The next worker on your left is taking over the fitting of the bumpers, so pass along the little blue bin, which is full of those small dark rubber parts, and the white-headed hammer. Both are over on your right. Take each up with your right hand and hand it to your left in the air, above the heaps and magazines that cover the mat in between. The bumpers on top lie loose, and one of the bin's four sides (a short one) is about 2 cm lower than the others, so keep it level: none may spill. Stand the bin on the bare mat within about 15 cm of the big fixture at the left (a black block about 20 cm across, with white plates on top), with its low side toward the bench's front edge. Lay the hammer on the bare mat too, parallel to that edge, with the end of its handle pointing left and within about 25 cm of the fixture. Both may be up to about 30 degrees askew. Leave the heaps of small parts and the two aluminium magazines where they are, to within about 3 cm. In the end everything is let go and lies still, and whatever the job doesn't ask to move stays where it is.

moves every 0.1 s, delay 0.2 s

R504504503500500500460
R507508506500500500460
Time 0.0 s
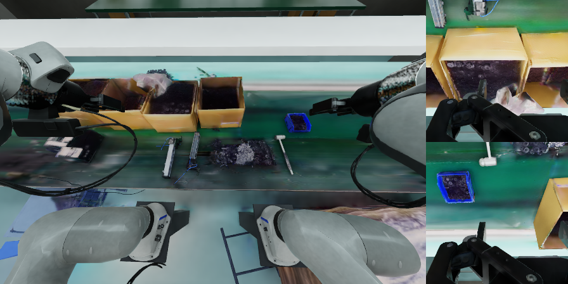C561 R594583323503588548400501504088e571539174 L411582327501588547400501502088e420539177

R517519513499500500460
R524526518499499500460
R533535525499499500460
R536539529500499500470
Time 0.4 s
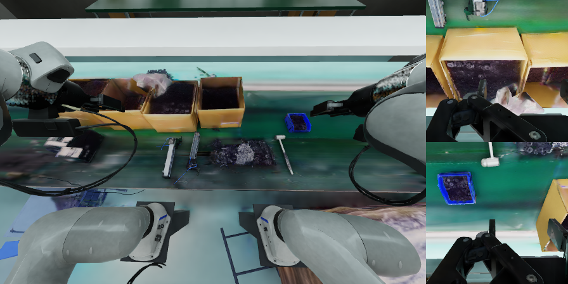C561 R600590327502588547400500504056e573534181 L411582327501588547400501502088e420539177

R539542531499499500479
R538541531499499500488
R537539531
R536540531500499500500
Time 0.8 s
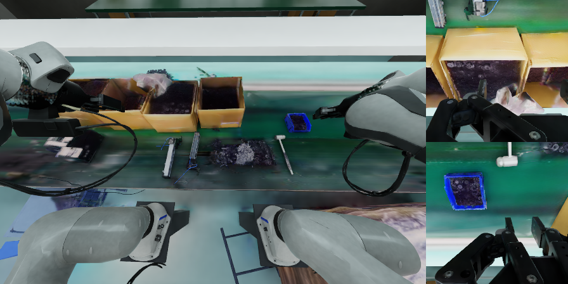C561 R615607338502589545400500503026e579521201 L411582327501588547400501502088e420539177

R537541531499498500500
R538541532
R538540532
R532537527499499501500
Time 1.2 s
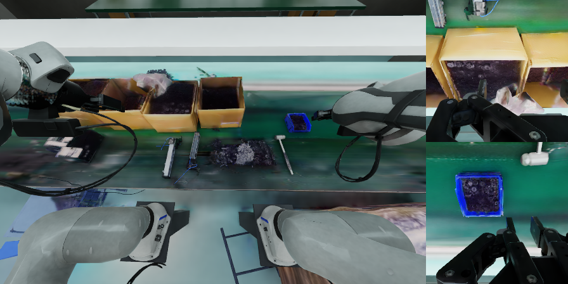C561 R631625350501590544400501502026e587514228 L411582327501588547400501502088e420539177

R522523520
R520518518
R518517513
R527529521500499500500
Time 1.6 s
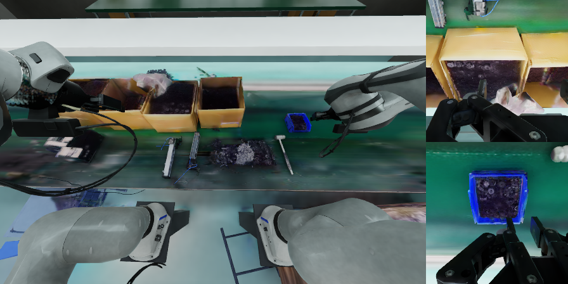C561 R641636359500590543400500501026e584516255 L411582327501588547400501502088e420539177

R526531526
R529532524500498500500
R518518516
R511509511
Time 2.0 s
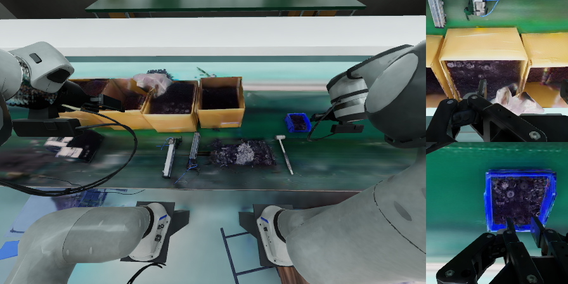C561 R652649367500591542400501499026e577524276 L411582327501588547400501502088e420539177

R504504505
R501502502
hold
hold
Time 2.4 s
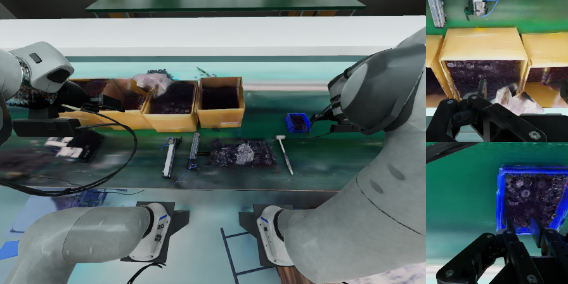C561 R654651369500591542400500499026e578528283 L411582327501588547400501502088e420539177

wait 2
R503502503
R505505507
R510513515
R513519520499501500500
R513524521
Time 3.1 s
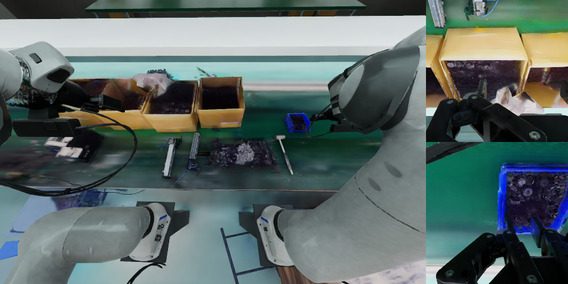C561 R656653372500590543400500499026e579531286 L411582327501588547400501502088e420539177

R509524519
R505520514
R503517511
R501512508
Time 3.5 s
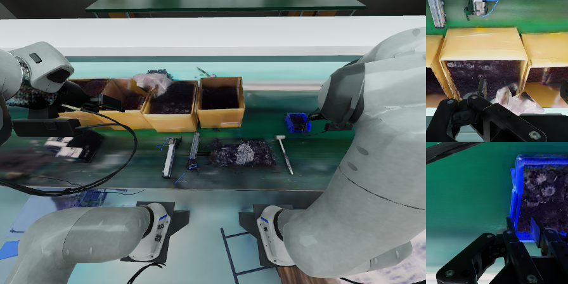C561 R660663379500591542400500500026e581539295 L411582327501588547400501502088e420539177

R501510506
R501506504
R501504503
R501503502
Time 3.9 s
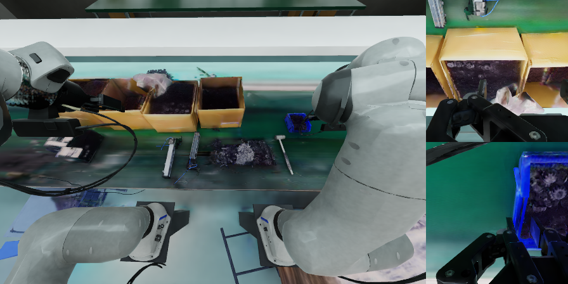C561 R659667381500591542400500500026e582542297 L411582327501588547400501502088e420539177

R501502501
R502501501
hold
hold
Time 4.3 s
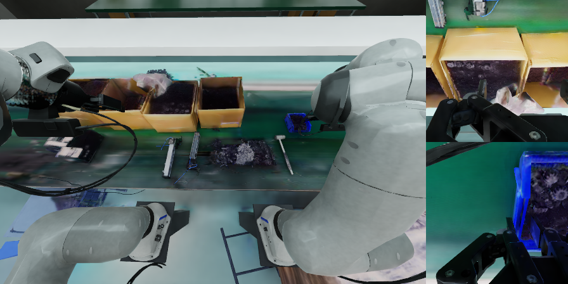C561 R660667381500591542400500500026e582543298 L411582327501588547400501502088e420539177

hold
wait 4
R500501500500500500474 L501501500500500500460
R500501500500500500474 L503501500500501500460
R501501499500500500477 L507502500499502500460
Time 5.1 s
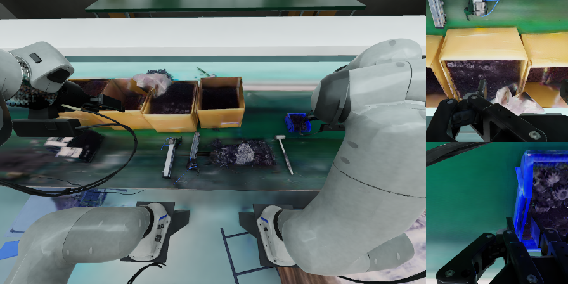C561 R660667382500591542400500500023e582543298 L411582327501588547400501502085e420539177

R501501499500500500486 L510502501498502500460
R501497498 L513504501498503500461
R500493497 L515505502497504500471
R498482494 L519506501497505500481
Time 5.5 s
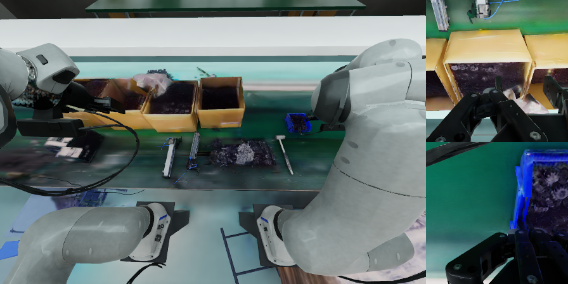C561 R660667382500591542400500500004e582542297 L415583327503589546400500505043e418539178

R496472492500500501497 L521507502496505500491
R489460489500499502496 L525507502496506501500
R484456487500498503496 L526508502495507501500
R476455481500497502496 L528508502495507501500
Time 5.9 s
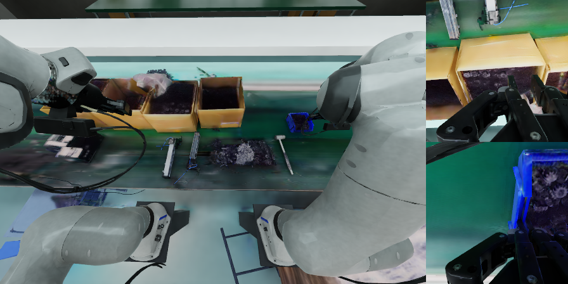C561 R659659379499591542400500499004e581536291 L423587328506591541401500513024e416536181

R471455479501497502496 L527509502495507500500
R462462475500496502496 L528509502496507501500
R457468474500494502496 L528509502496507501500
R451477473500493502496 L528508502496507501500
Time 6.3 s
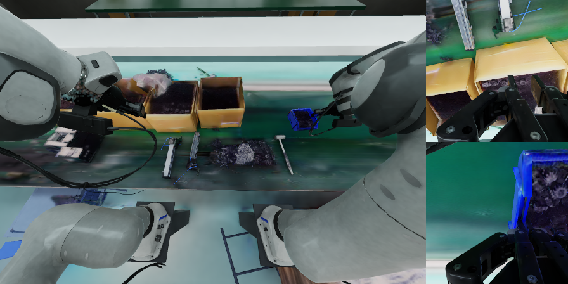C561 R648642371495591542400497494004e580523274 L435591328508594533403500524024e413531187

R448481473500493501496 L528509503495507501500
R445487473500492501496 L528509503495508501500
R443490473500492501496 L528509503495508502500
R443493474501492501496 L527508502496507502500
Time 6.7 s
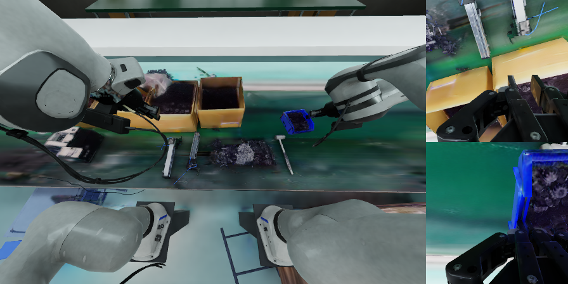C561 R627636360489591540402496482004e585515250 L446595329510596526406500535024e412526195

R443493476501492500496 L528508502496507502500
R442493478500492501496 L528509502496507501500
R442493479500492501496 L528509502496507502500
R442493481500492501496 L528509503496507502500
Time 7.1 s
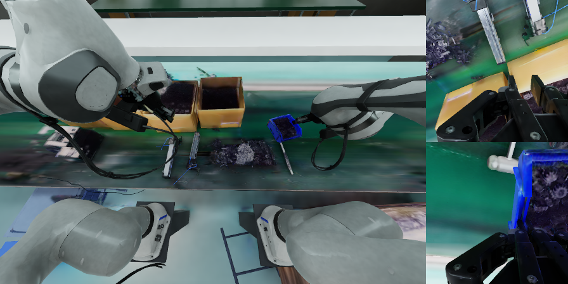C561 R603634350483591538405495470004e590514230 L458599329510598519411500545024e412521204

R441494481501492501496 L529508503496507502500
R441494484501492500496 L528509503495507502500
R440494486501492501496 L527509502496507503500
R438494488500492501496 L528508502496507503500
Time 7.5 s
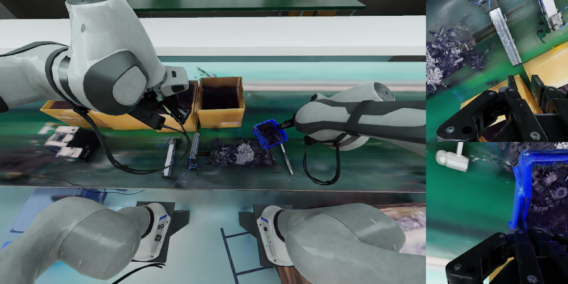C561 R579633342478591536409495458004e590515221 L469603330508599513416500554024e415516214

R438494489500492501496 L527509502496507503500
R438494490501492501496 L527509502496507503500
R438495491501492501496 L527509502496507503500
R438495492500492501496 L524507502497506502500
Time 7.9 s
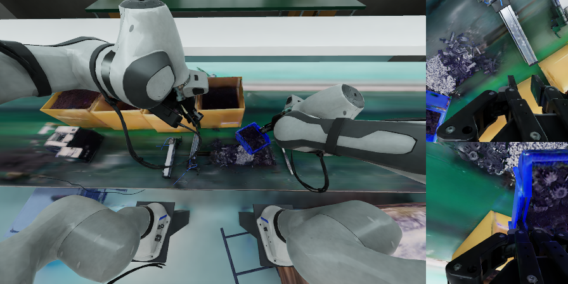C561 R554632337474591532416495446004e589515219 L480607331505600506422500563024e419514224

R438496493500492501496 L522506503497506502500
R442495495500493501496 L518506502498505502500
R446495494500494501496 L516505501498504503500
R456495495500495501496 L512504501499503502500
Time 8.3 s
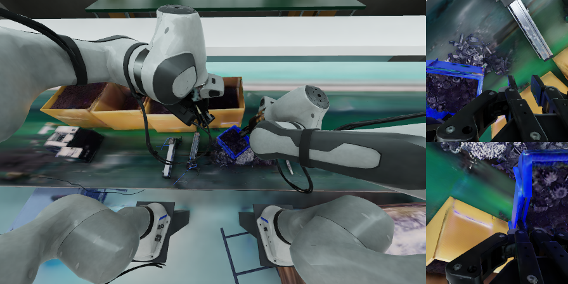C561 R529631334470591529423495437004e587514223 L490610331502600502428501569024e424512233

R463495497501496501496 L510502501499503502500
R477497498501497501496 L506502501
R484497499 L505501501
R493496500 L502500501
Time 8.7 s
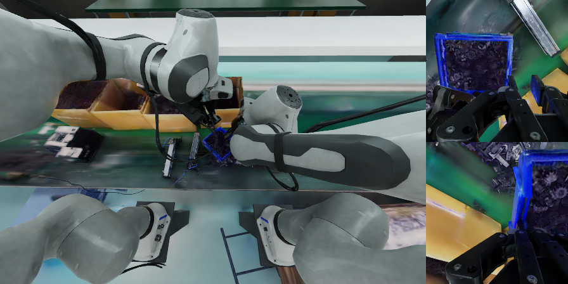C561 R514631332468591527427495431004e584513228 L494611331500600500431500572024e426512237

R497496500
R498496500
R498497499
R498496499
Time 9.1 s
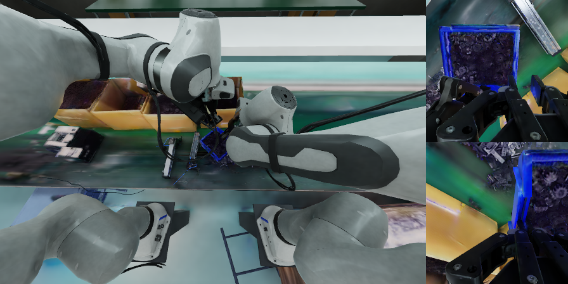C561 R513630332468591527427495431004e583513229 L494611332500600500431500572024e426512237

R498496500
R498497499
hold
hold
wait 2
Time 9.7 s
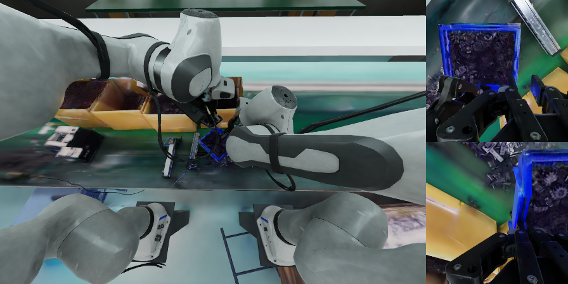C561 R513630332467590527427495431004e583513229 L494611332500600500431500572024e427512238

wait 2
L500506501
L500512502
L501524503
L501531503501501500500
L500532502
L500527502
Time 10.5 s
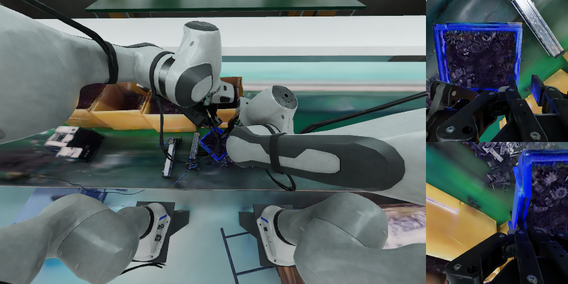C561 R513630332467590527427495431004e583513229 L494620332499600500431499572024e428512241

L500519502
L500514501
L500509501
L499505501
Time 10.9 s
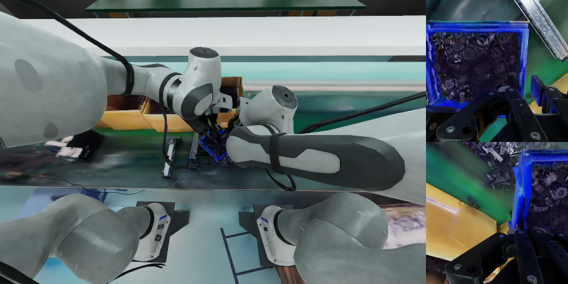C561 R513630332467590527427495431004e583513229 L495629333499600500431499573024e430513245

L499502501
hold
hold
hold
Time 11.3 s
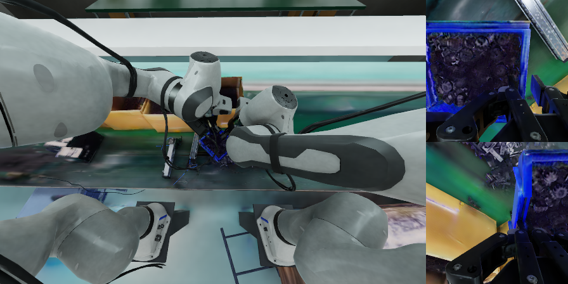C561 R513630332467590527427495431004e583513229 L495630333499600501431499573024e431513246

hold
hold
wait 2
L500501500500500500476
L499502501500500500476
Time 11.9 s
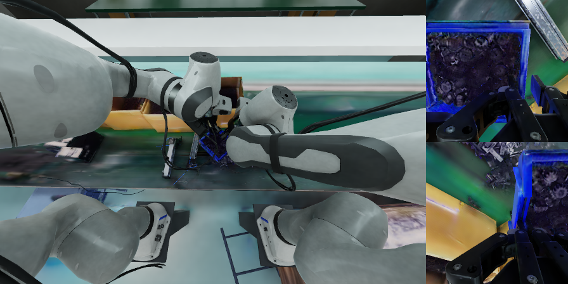C561 R513630332467590527427495431004e583513229 L494630333499600501431499573024e431513245

L499502501500500500480
L500501501500500500491
hold
hold
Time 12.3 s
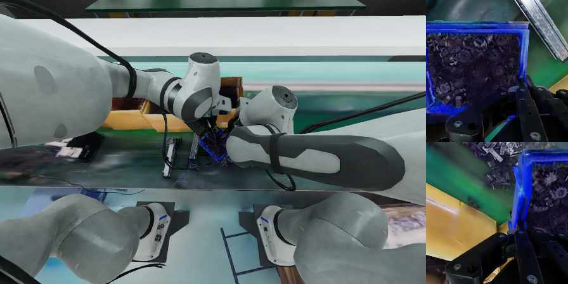C561 R513630332467590527427495431004e583513229 L494630333499600501431499573004e431513245

R500500501500500500522
R500499501500500500522
R502494499499500500521
R505494495499500499511 L501496501
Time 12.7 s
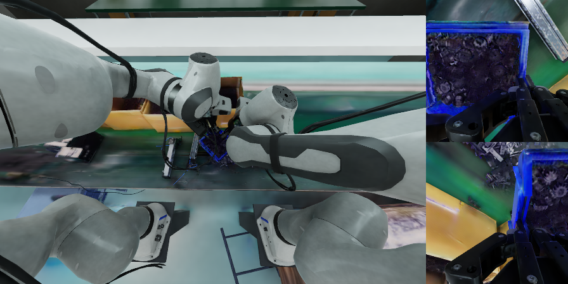C561 R512628333467590528427495431014e584513228 L494631333499600501431499573004e431513246

R514482496500501499500 L500496500
R521477495499502498500 L499498498
R538483497498506497500 L494499499500501500497
R549493500498509496500 L489499500500502500497
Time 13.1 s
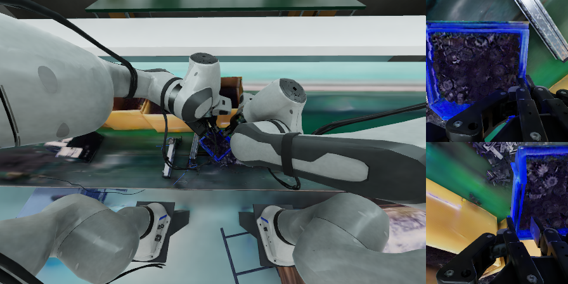C561 R517622331467590527427494432026e587514221 L494631333499600501431499573004e430513245

R559509504498511494500 L474499500499504499497
R561515505497512494500 L464499501499506499497
R562519507496513495500 L449498500499509499497
R561519508496513495500 L442497500499510499497
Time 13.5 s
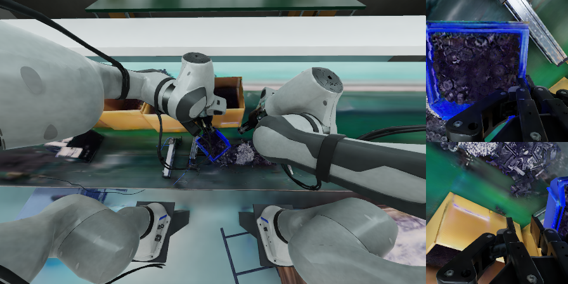C561 R539622332477593529417496445026e588517211 L485630333500600500435500576004e428513242

R560521510496512495500 L435498500499511499497
R560524512496512495500 L434498501499512499497
R559525515496511497500 L434499501499511500497
R558526516496510497500 L435498501499511500497
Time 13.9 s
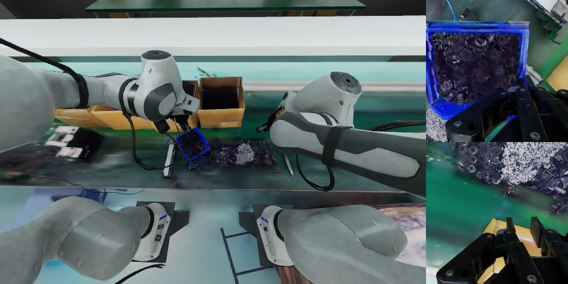C561 R564630336487596527407498462026e584515215 L459630334501600499449501586004e421512234

R556528518495510497500 L435499502499511500497
R554530519495510497500 L435500502499511499497
R552532521495510498500 L434502503499510500497
R552533522495510498500 L434502504499510500497
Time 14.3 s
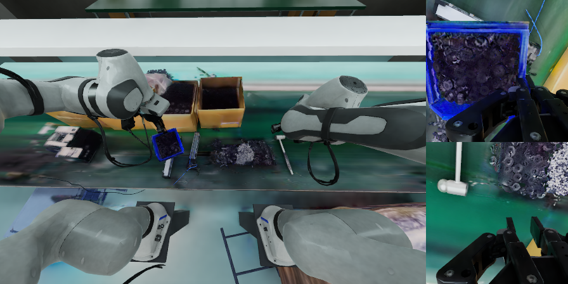C561 R588641342495597522403500478026e581513232 L432629335501600497463503593004e417513230

R547531520495508499500 L435503505499510500497
R542529519495507499500 L435504507499509500497
R528520513497505500500 L434505508500509501497
R518513508498503500500 L435505509500509501497
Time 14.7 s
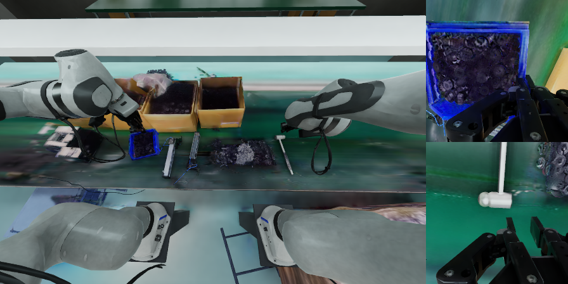C561 R608653351499599516400500491026e581515253 L404630336502600496476504597004e414513232

R506505502 L435506509500509500497
R503503499 L435508509499508500497
R500503499 L437509510500508500497
R500503499 L440510510499508500497
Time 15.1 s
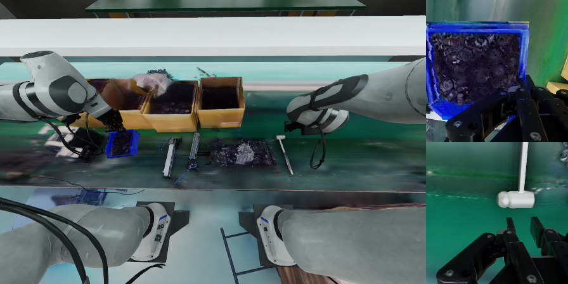C561 R612655353499599514400500494026e581517260 L377633339501600497488503599004e412513242

R500503499 L445514510500507500497
R500502499 L449519510500506500497
L460526510500505500497
L468530509499504500497
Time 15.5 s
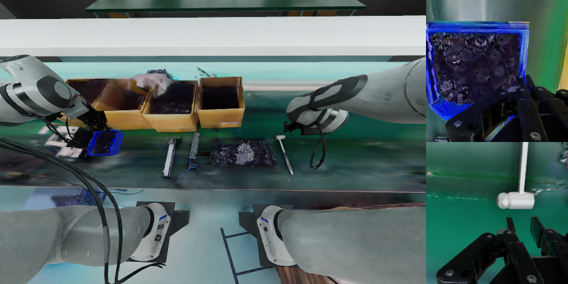C561 R612656353499599514400500494026e581517261 L353638343500600497498503600004e411516258

L480533510
L486535509500502500497
L493534507
L495531505
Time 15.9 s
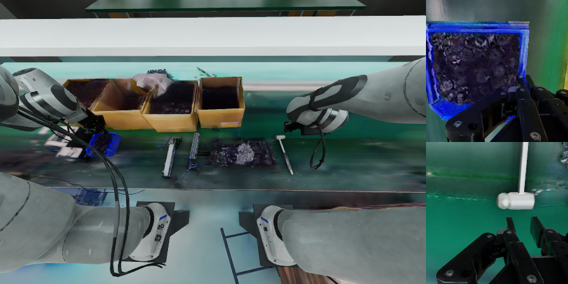C561 R612656352499599514400500494026e581517261 L344652346501600495502505600004e411522274

L497523504
L498519503
L498515501
L498513500
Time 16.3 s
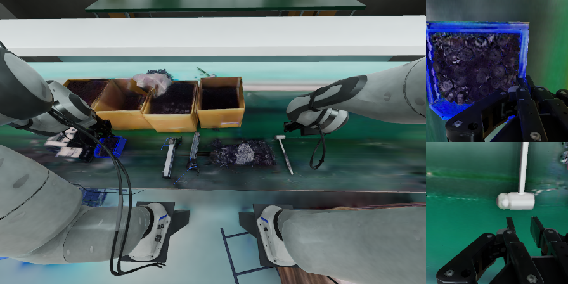C561 R612656352499599514400500494026e581517261 L343662348501600496502504600004e409527283

L498509500
L498507500
L498506499
L498505499
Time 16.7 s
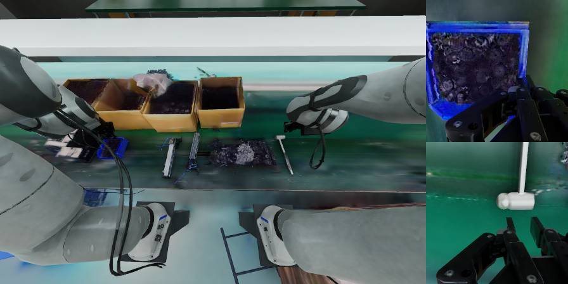C561 R612656352499599514400500494026e581517261 L343666348501600496502504600004e409529285

L499503499
L499502499
L499502499
L499502499
L499502499
L499502499
L498501499
L498501499
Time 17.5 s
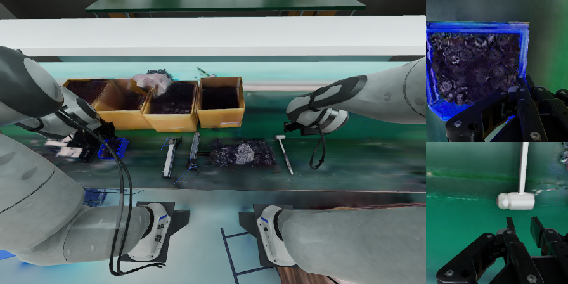C561 R612656352499599514400500494026e581517261 L343667348501600496502504600004e408529286

hold
hold
hold
R500503501499500500540 L500499500500500500520
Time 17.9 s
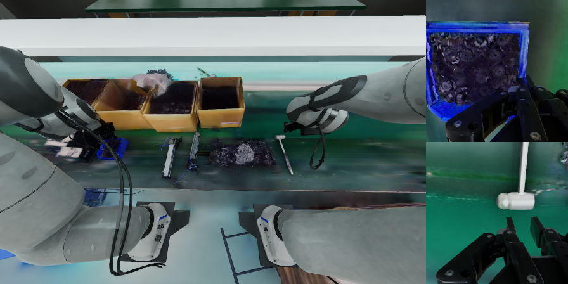C561 R612656352499599514400500494026e581517261 L342667347500600496502504600004e408529286

R500507501498500500540 L500499500500500500520
R500515502495500500540 L500495500500500500517
R499520503492500499540 L501493498500500500507
R500524504492500499537 L502482497
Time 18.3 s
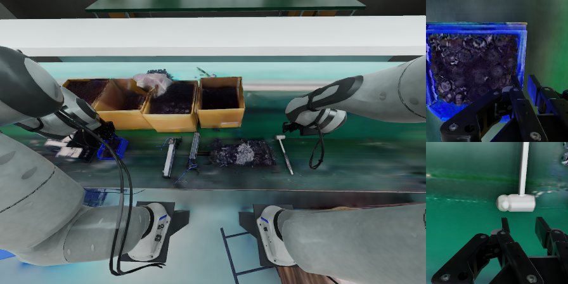C561 R612659352499599511400500493046e580518265 L342667348500600496503504600024e408528285

R500524504493500499528 L503474496
R500523502496500500519 L508464493500499497500
R500522502497500500510 L511460490500499495500
R500520502 L516458486501500493500
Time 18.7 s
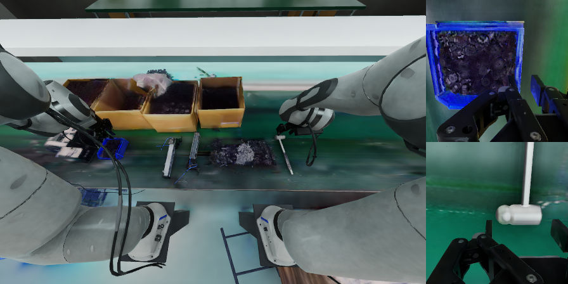C561 R612671353500600500400500493082e579524276 L344654346503600497502503600024e409523276

R501519502 L519458484501500492500
R500515502 L520464484501500492500
R501512501 L517469485501500493500
R500507501 L512481490501499496500
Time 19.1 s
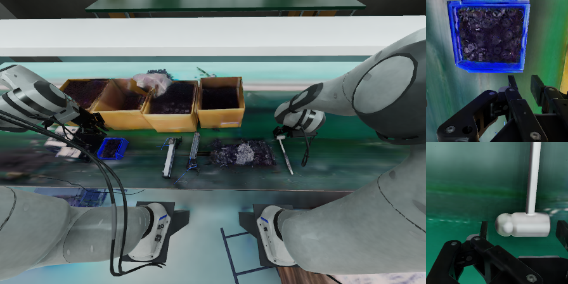C561 R612678353500600500400500493082e579527281 L350639341513599498503501600024e410517263

R500505501 L508489493501499497500
R500502501 L504497497
hold
hold
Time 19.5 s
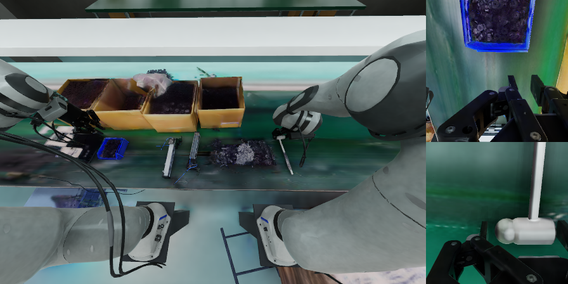C561 R612680353500600500400500493082e579528283 L354633338517599500502500600024e410515255

hold
hold
hold
R500500500500500500460 L504500499
R501500500500500500460 L508499499
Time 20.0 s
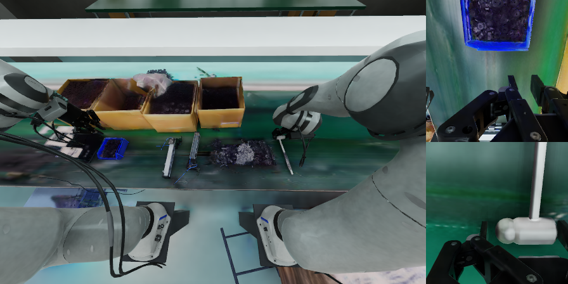C561 R612680353500600500400500493082e579529284 L354633339517598500502500600024e410515255

R501500500500500500460 L519496497500500498500
R501500500500500500460 L526494496500500497500
R500495499500501500460 L537493494499500496500
R500490498500502500460 L542492493499500496500
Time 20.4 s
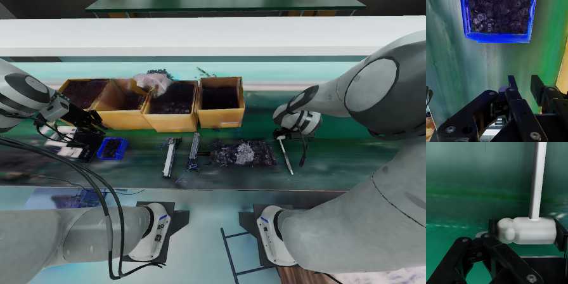C561 R612680353500600500400500493067e579528283 L361632338521598500502500600024e411514251

R499477495500503500460 L548491493500500496500
R498466491500504500490 L547490492500500496500
R495454487500507500490 L548490491500500495500
R493448485500510500490 L548490493500500495500
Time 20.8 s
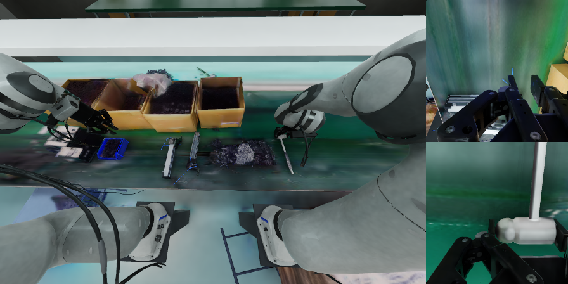C561 R612673352500600500400500497067e579524276 L380628335528596500503500600024e412513240

R484446483500513499490 L549491494500499495500
R477448482499515499490 L549492493500499496500
R466456482499519499490 L549492494500500496500
R461461483500522499490 L549492494500500496500
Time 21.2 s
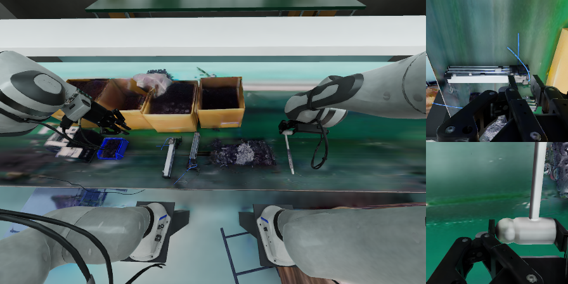C561 R606652346500600500401500516067e580516256 L400625332534594499502500600024e413513230

R452471484500524499490 L549493495499499496500
R446477484500526499490 L550494495500499497500
R442484486500526500490 L550495496500500497500
R441486486500526499490 L549495497500499497500
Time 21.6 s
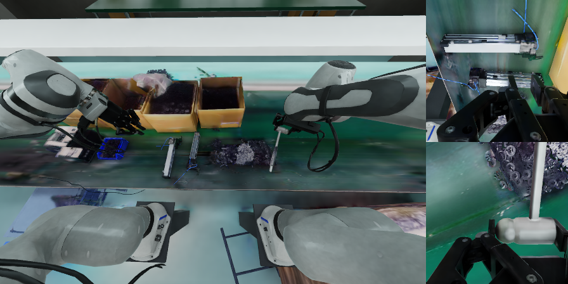C561 R586639339500600500414500550067e581513238 L421621330540592499503500600024e413514223

R439490486500525500490 L549496498500499497500
R438491487500525500490 L549496498501500498500
R438494487500525500490 L550497498501500498500
R438495487500524499490 L549497499500499498500
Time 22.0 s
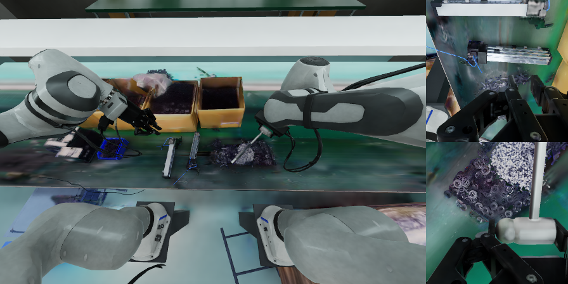C561 R558634333500600499443500582067e577512231 L444619328545590499503500600024e413515219

R437496488500523499490 L550498499500499498500
R437498489500523500490 L550498499500499498500
R439499490500522500490 L548499500500499498500
R440499491500521500490 L546499501500499498500
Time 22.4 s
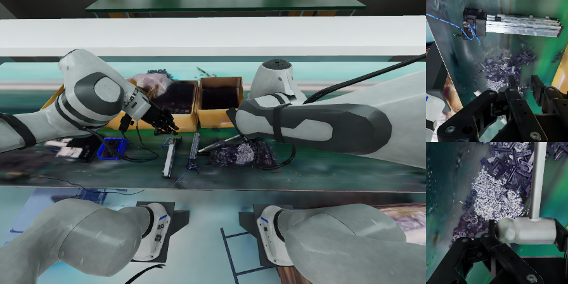C561 R534634328500600499470501595067e574512231 L463618328547588499503500600024e413515220

R450499493500518500490 L538498501
R460499494500515500490 L532499501500500499500
R476499497501510500490 L520499501
R483498498501505500490 L513500501
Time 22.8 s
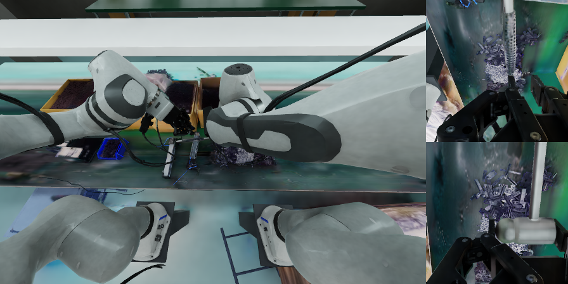C561 R513634324500600499497501600067e569512236 L479617327549587499503500600024e414514223

R494498500 L505500501
R498499501 L502500501
hold
hold
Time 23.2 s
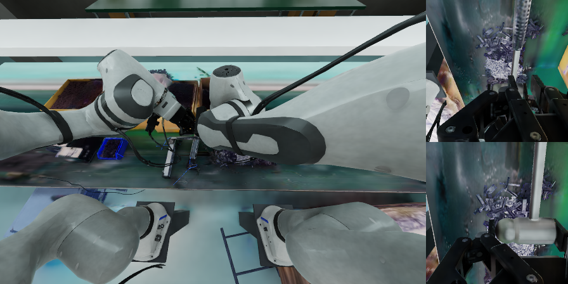C561 R509634324499600499501501600067e568513237 L482617327550587498503500600024e414514225

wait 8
L502503500
L504507499
L509516498
L512522498501499499500
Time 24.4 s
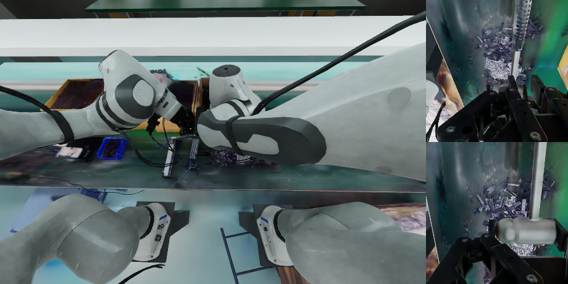C561 R509634324500600500501500600067e568513237 L483618328549587499502500600024e415513226

L514525499
L514524499
L512519499
L509515500
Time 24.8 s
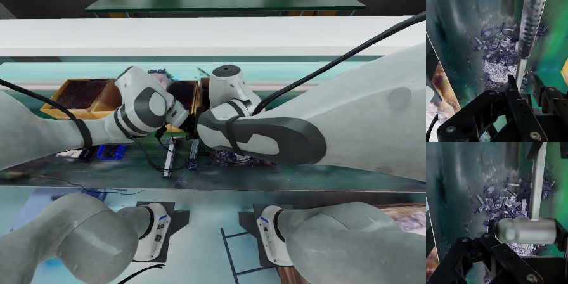C561 R509634324500600500501500600067e568513237 L488628327550587499501500600024e418513232

L505508500
L503505500
L502502500
hold
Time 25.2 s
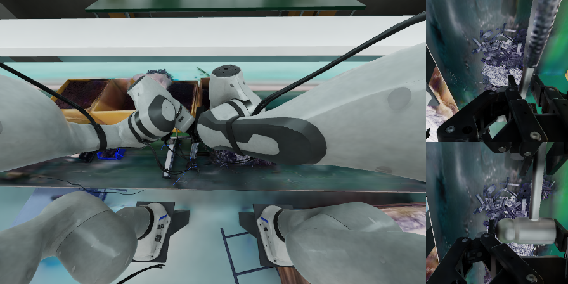C561 R509634324500600500501500600067e568513237 L491632327550587500501500600024e420512236

hold
hold
hold
L500499500500500500477
L500499500500500500477
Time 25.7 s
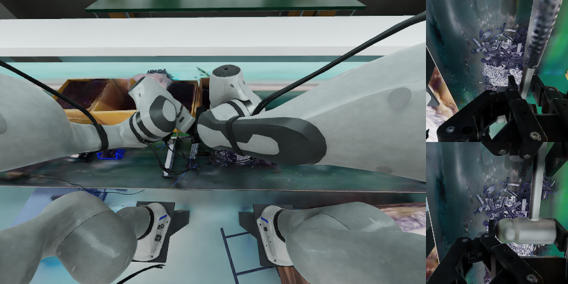C561 R509634324500600500501500600067e568513237 L491633327550587500501500600024e420512237

L500499500500500500481
L500500499499500500489
L500500499499500500489
L500500499499500500489
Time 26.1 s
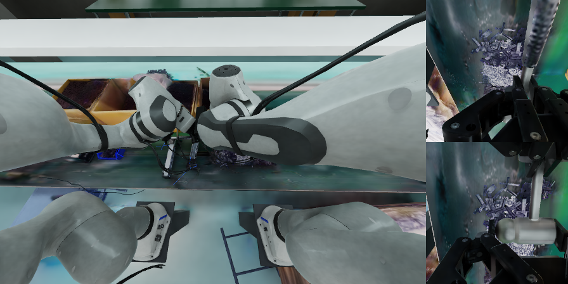C561 R509634324500600500501500600067e568513237 L491632327550587500501500600011e420512237

R500499501500500500521
R500499501500500500521
R500499500500500500521
R500501499499500500514
R504500498499500499505 L495498501
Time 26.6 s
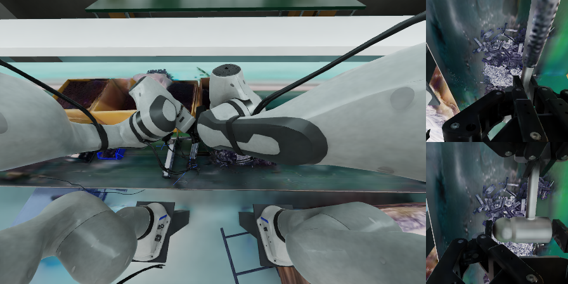C561 R509633324499600500501500600082e568513237 L491633326550587499501501600011e420512237

R506497499 L489499500
R516491500 L475500497
R524486499 L465500494
R535483498 L450501492
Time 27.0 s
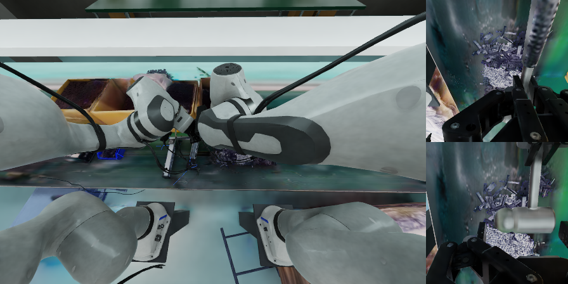C561 R511632324500600499501501600087e569513234 L486633326550587499501500600011e418512234

R540482497 L442501491
R547482497 L436502491
R550483497 L436501491
R552485497 L437502489
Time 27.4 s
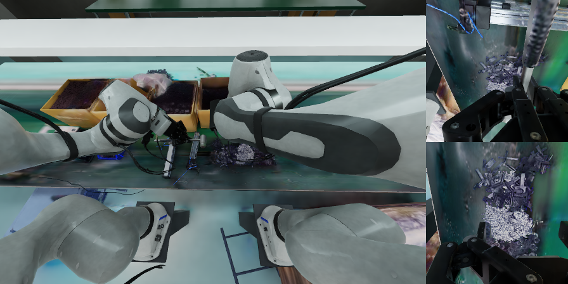C561 R528624324501600500502500600087e574513224 L463634324550587499501500600011e413514226

R553486498 L436503488
R545489498 L437504486500502500490
R538490498 L437505485
R524494498 L439506483
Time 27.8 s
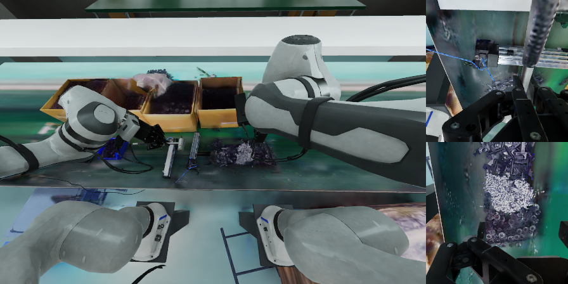C561 R549618323500600499502501600087e577515214 L436636319550587499501500600011e411515219

R516496499 L439507481
R505499499 L440510478
R502501499 L441511477
R500501499 L444514476
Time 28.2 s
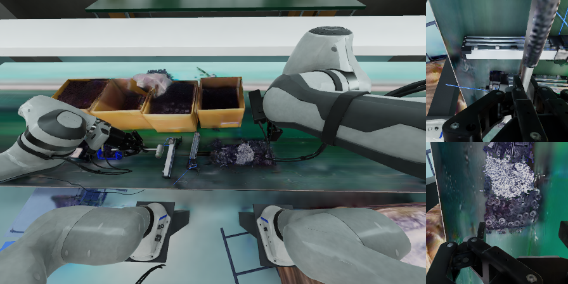C561 R556616323500600499502501600087e578516211 L410639311550587499502500600011e411516218

L446515475
L452519476
L457522478
L467528484
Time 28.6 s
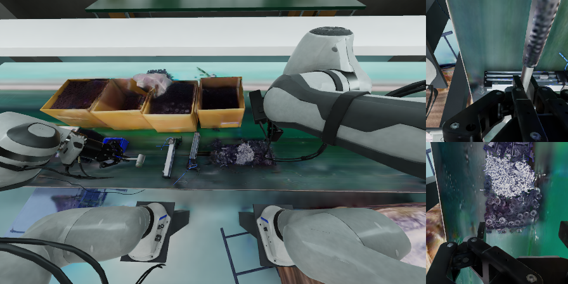C561 R556616323500600499501501600087e578516211 L388646301550587499502500600011e409515226

L473532489
L484535495
L489536498
L495533501
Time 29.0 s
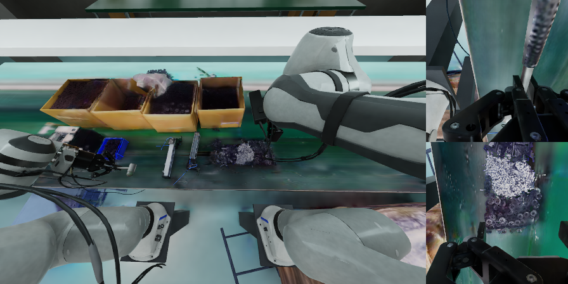C561 R556616323500600499501501600087e578516211 L376658294550587498502501600011e406515243

L497524501
L500516501
L499513501
L501518500
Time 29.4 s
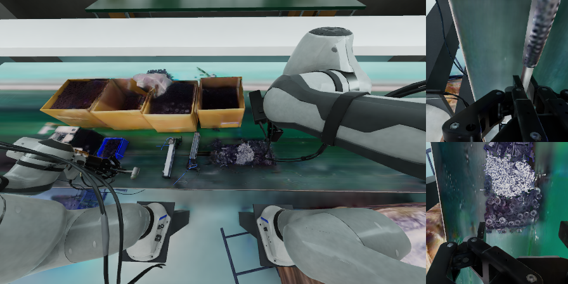C561 R556616323500600499501501600087e578516211 L374669294549587498502501600011e403517259

L502519501e477507502
L501516501e480507501
L500509501
L502506501
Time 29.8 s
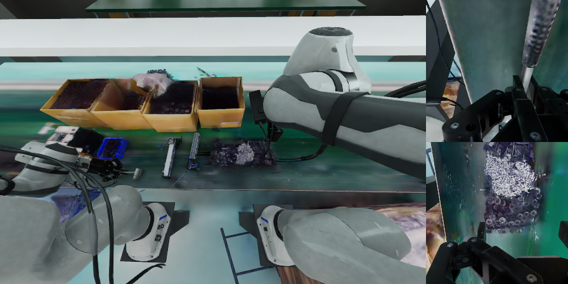C561 R556616323500600499501501600087e578516211 L374675294550587499502500600011e397519259

L502505501
L502504501
L501501501
L501500501
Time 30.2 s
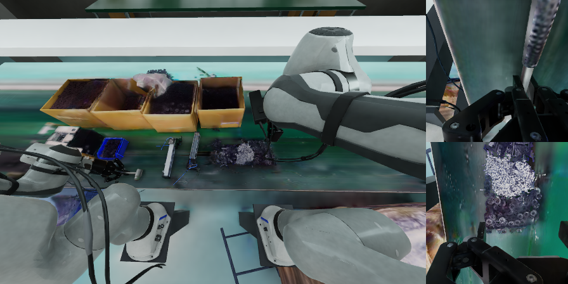C561 R556616323500600499501501600087e578516211 L374677294550587498502501600011e394520259

hold
hold
L502500501
hold
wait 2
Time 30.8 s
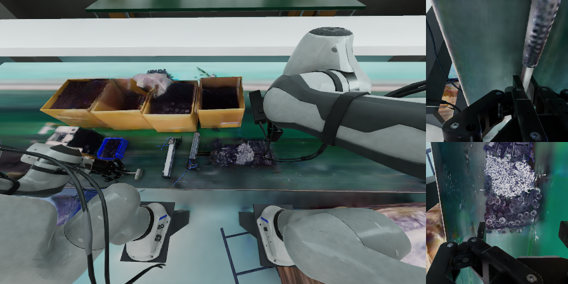C561 R556616323500600499501501600087e578516211 L375677295550587498502500600011e394520260

hold
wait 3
L500500500500500500529
L500500500500500500529
L498496500500500500528
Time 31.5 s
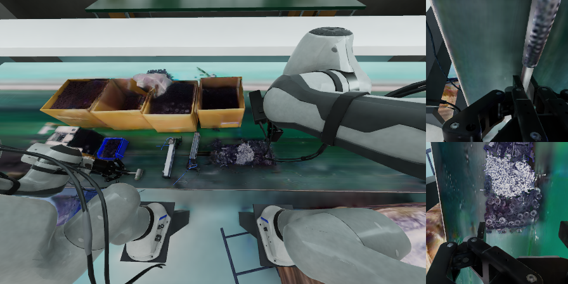C561 R556616323500600499501501600087e578516211 L375677295550587498502500600012e394520259

L495492500500500500518
L491480499500500500508
L487472498e514491482
L487459498
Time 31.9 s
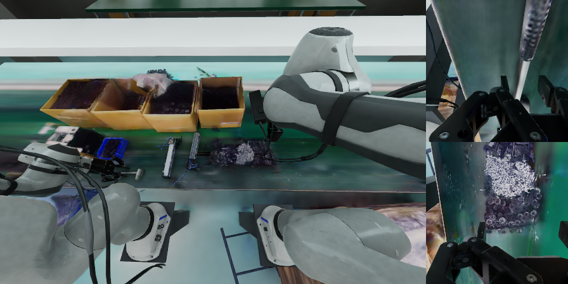C561 R556616323500600499501501600087e578516211 L373674295550586499502500600041e397519257

L489453498
L495453500
L498459499
L499474497
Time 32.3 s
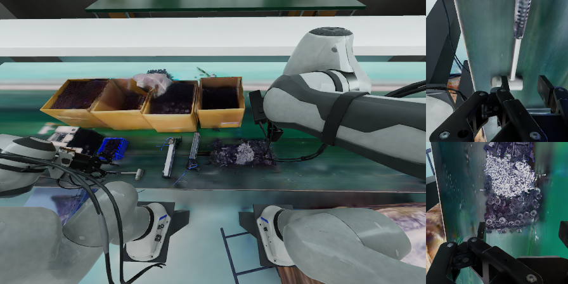C561 R556616323500600499501501600087e578516211 L369655295550587499502500600040e406515250

L499483498
L499494499
hold
hold
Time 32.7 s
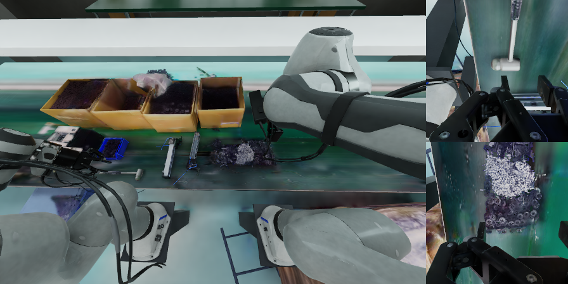C561 R556616323500600499501501600087e578516211 L369647295550586499502500600040e413513246

L500501498
L500501498
L500501499
hold
hold
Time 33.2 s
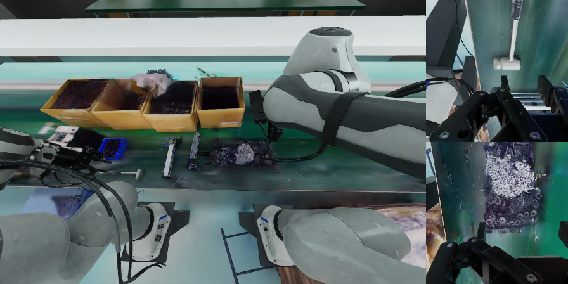C561 R556616323500600499501501600087e578516211 L369647295550586499502500600040e413513246

hold
hold
hold
hold
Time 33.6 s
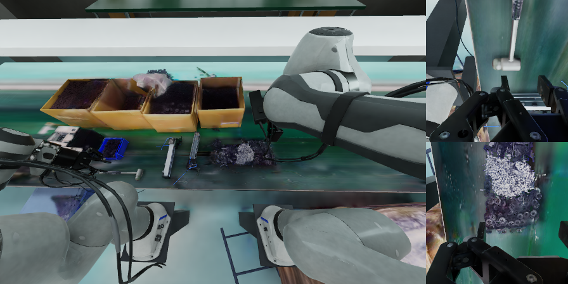C561 R556616323500600499501501600087e578516211 L368647295550587499502500600040e413513246

hold
hold
hold
hold
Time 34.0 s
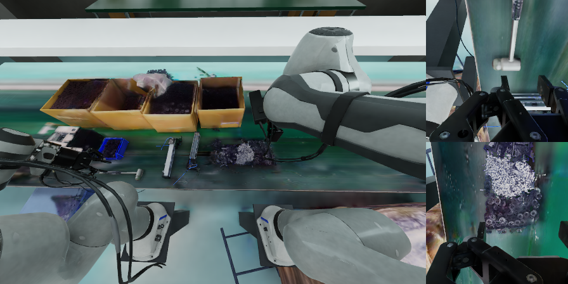C561 R556616323500600499501501600087e578516211 L368647295550587499502500600040e413513246

hold
hold
hold
hold
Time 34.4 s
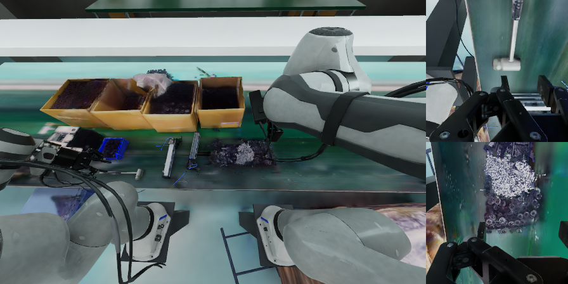C561 R556616323500600499501501600087e578516211 L368647295550587499502500600040e413513246

done
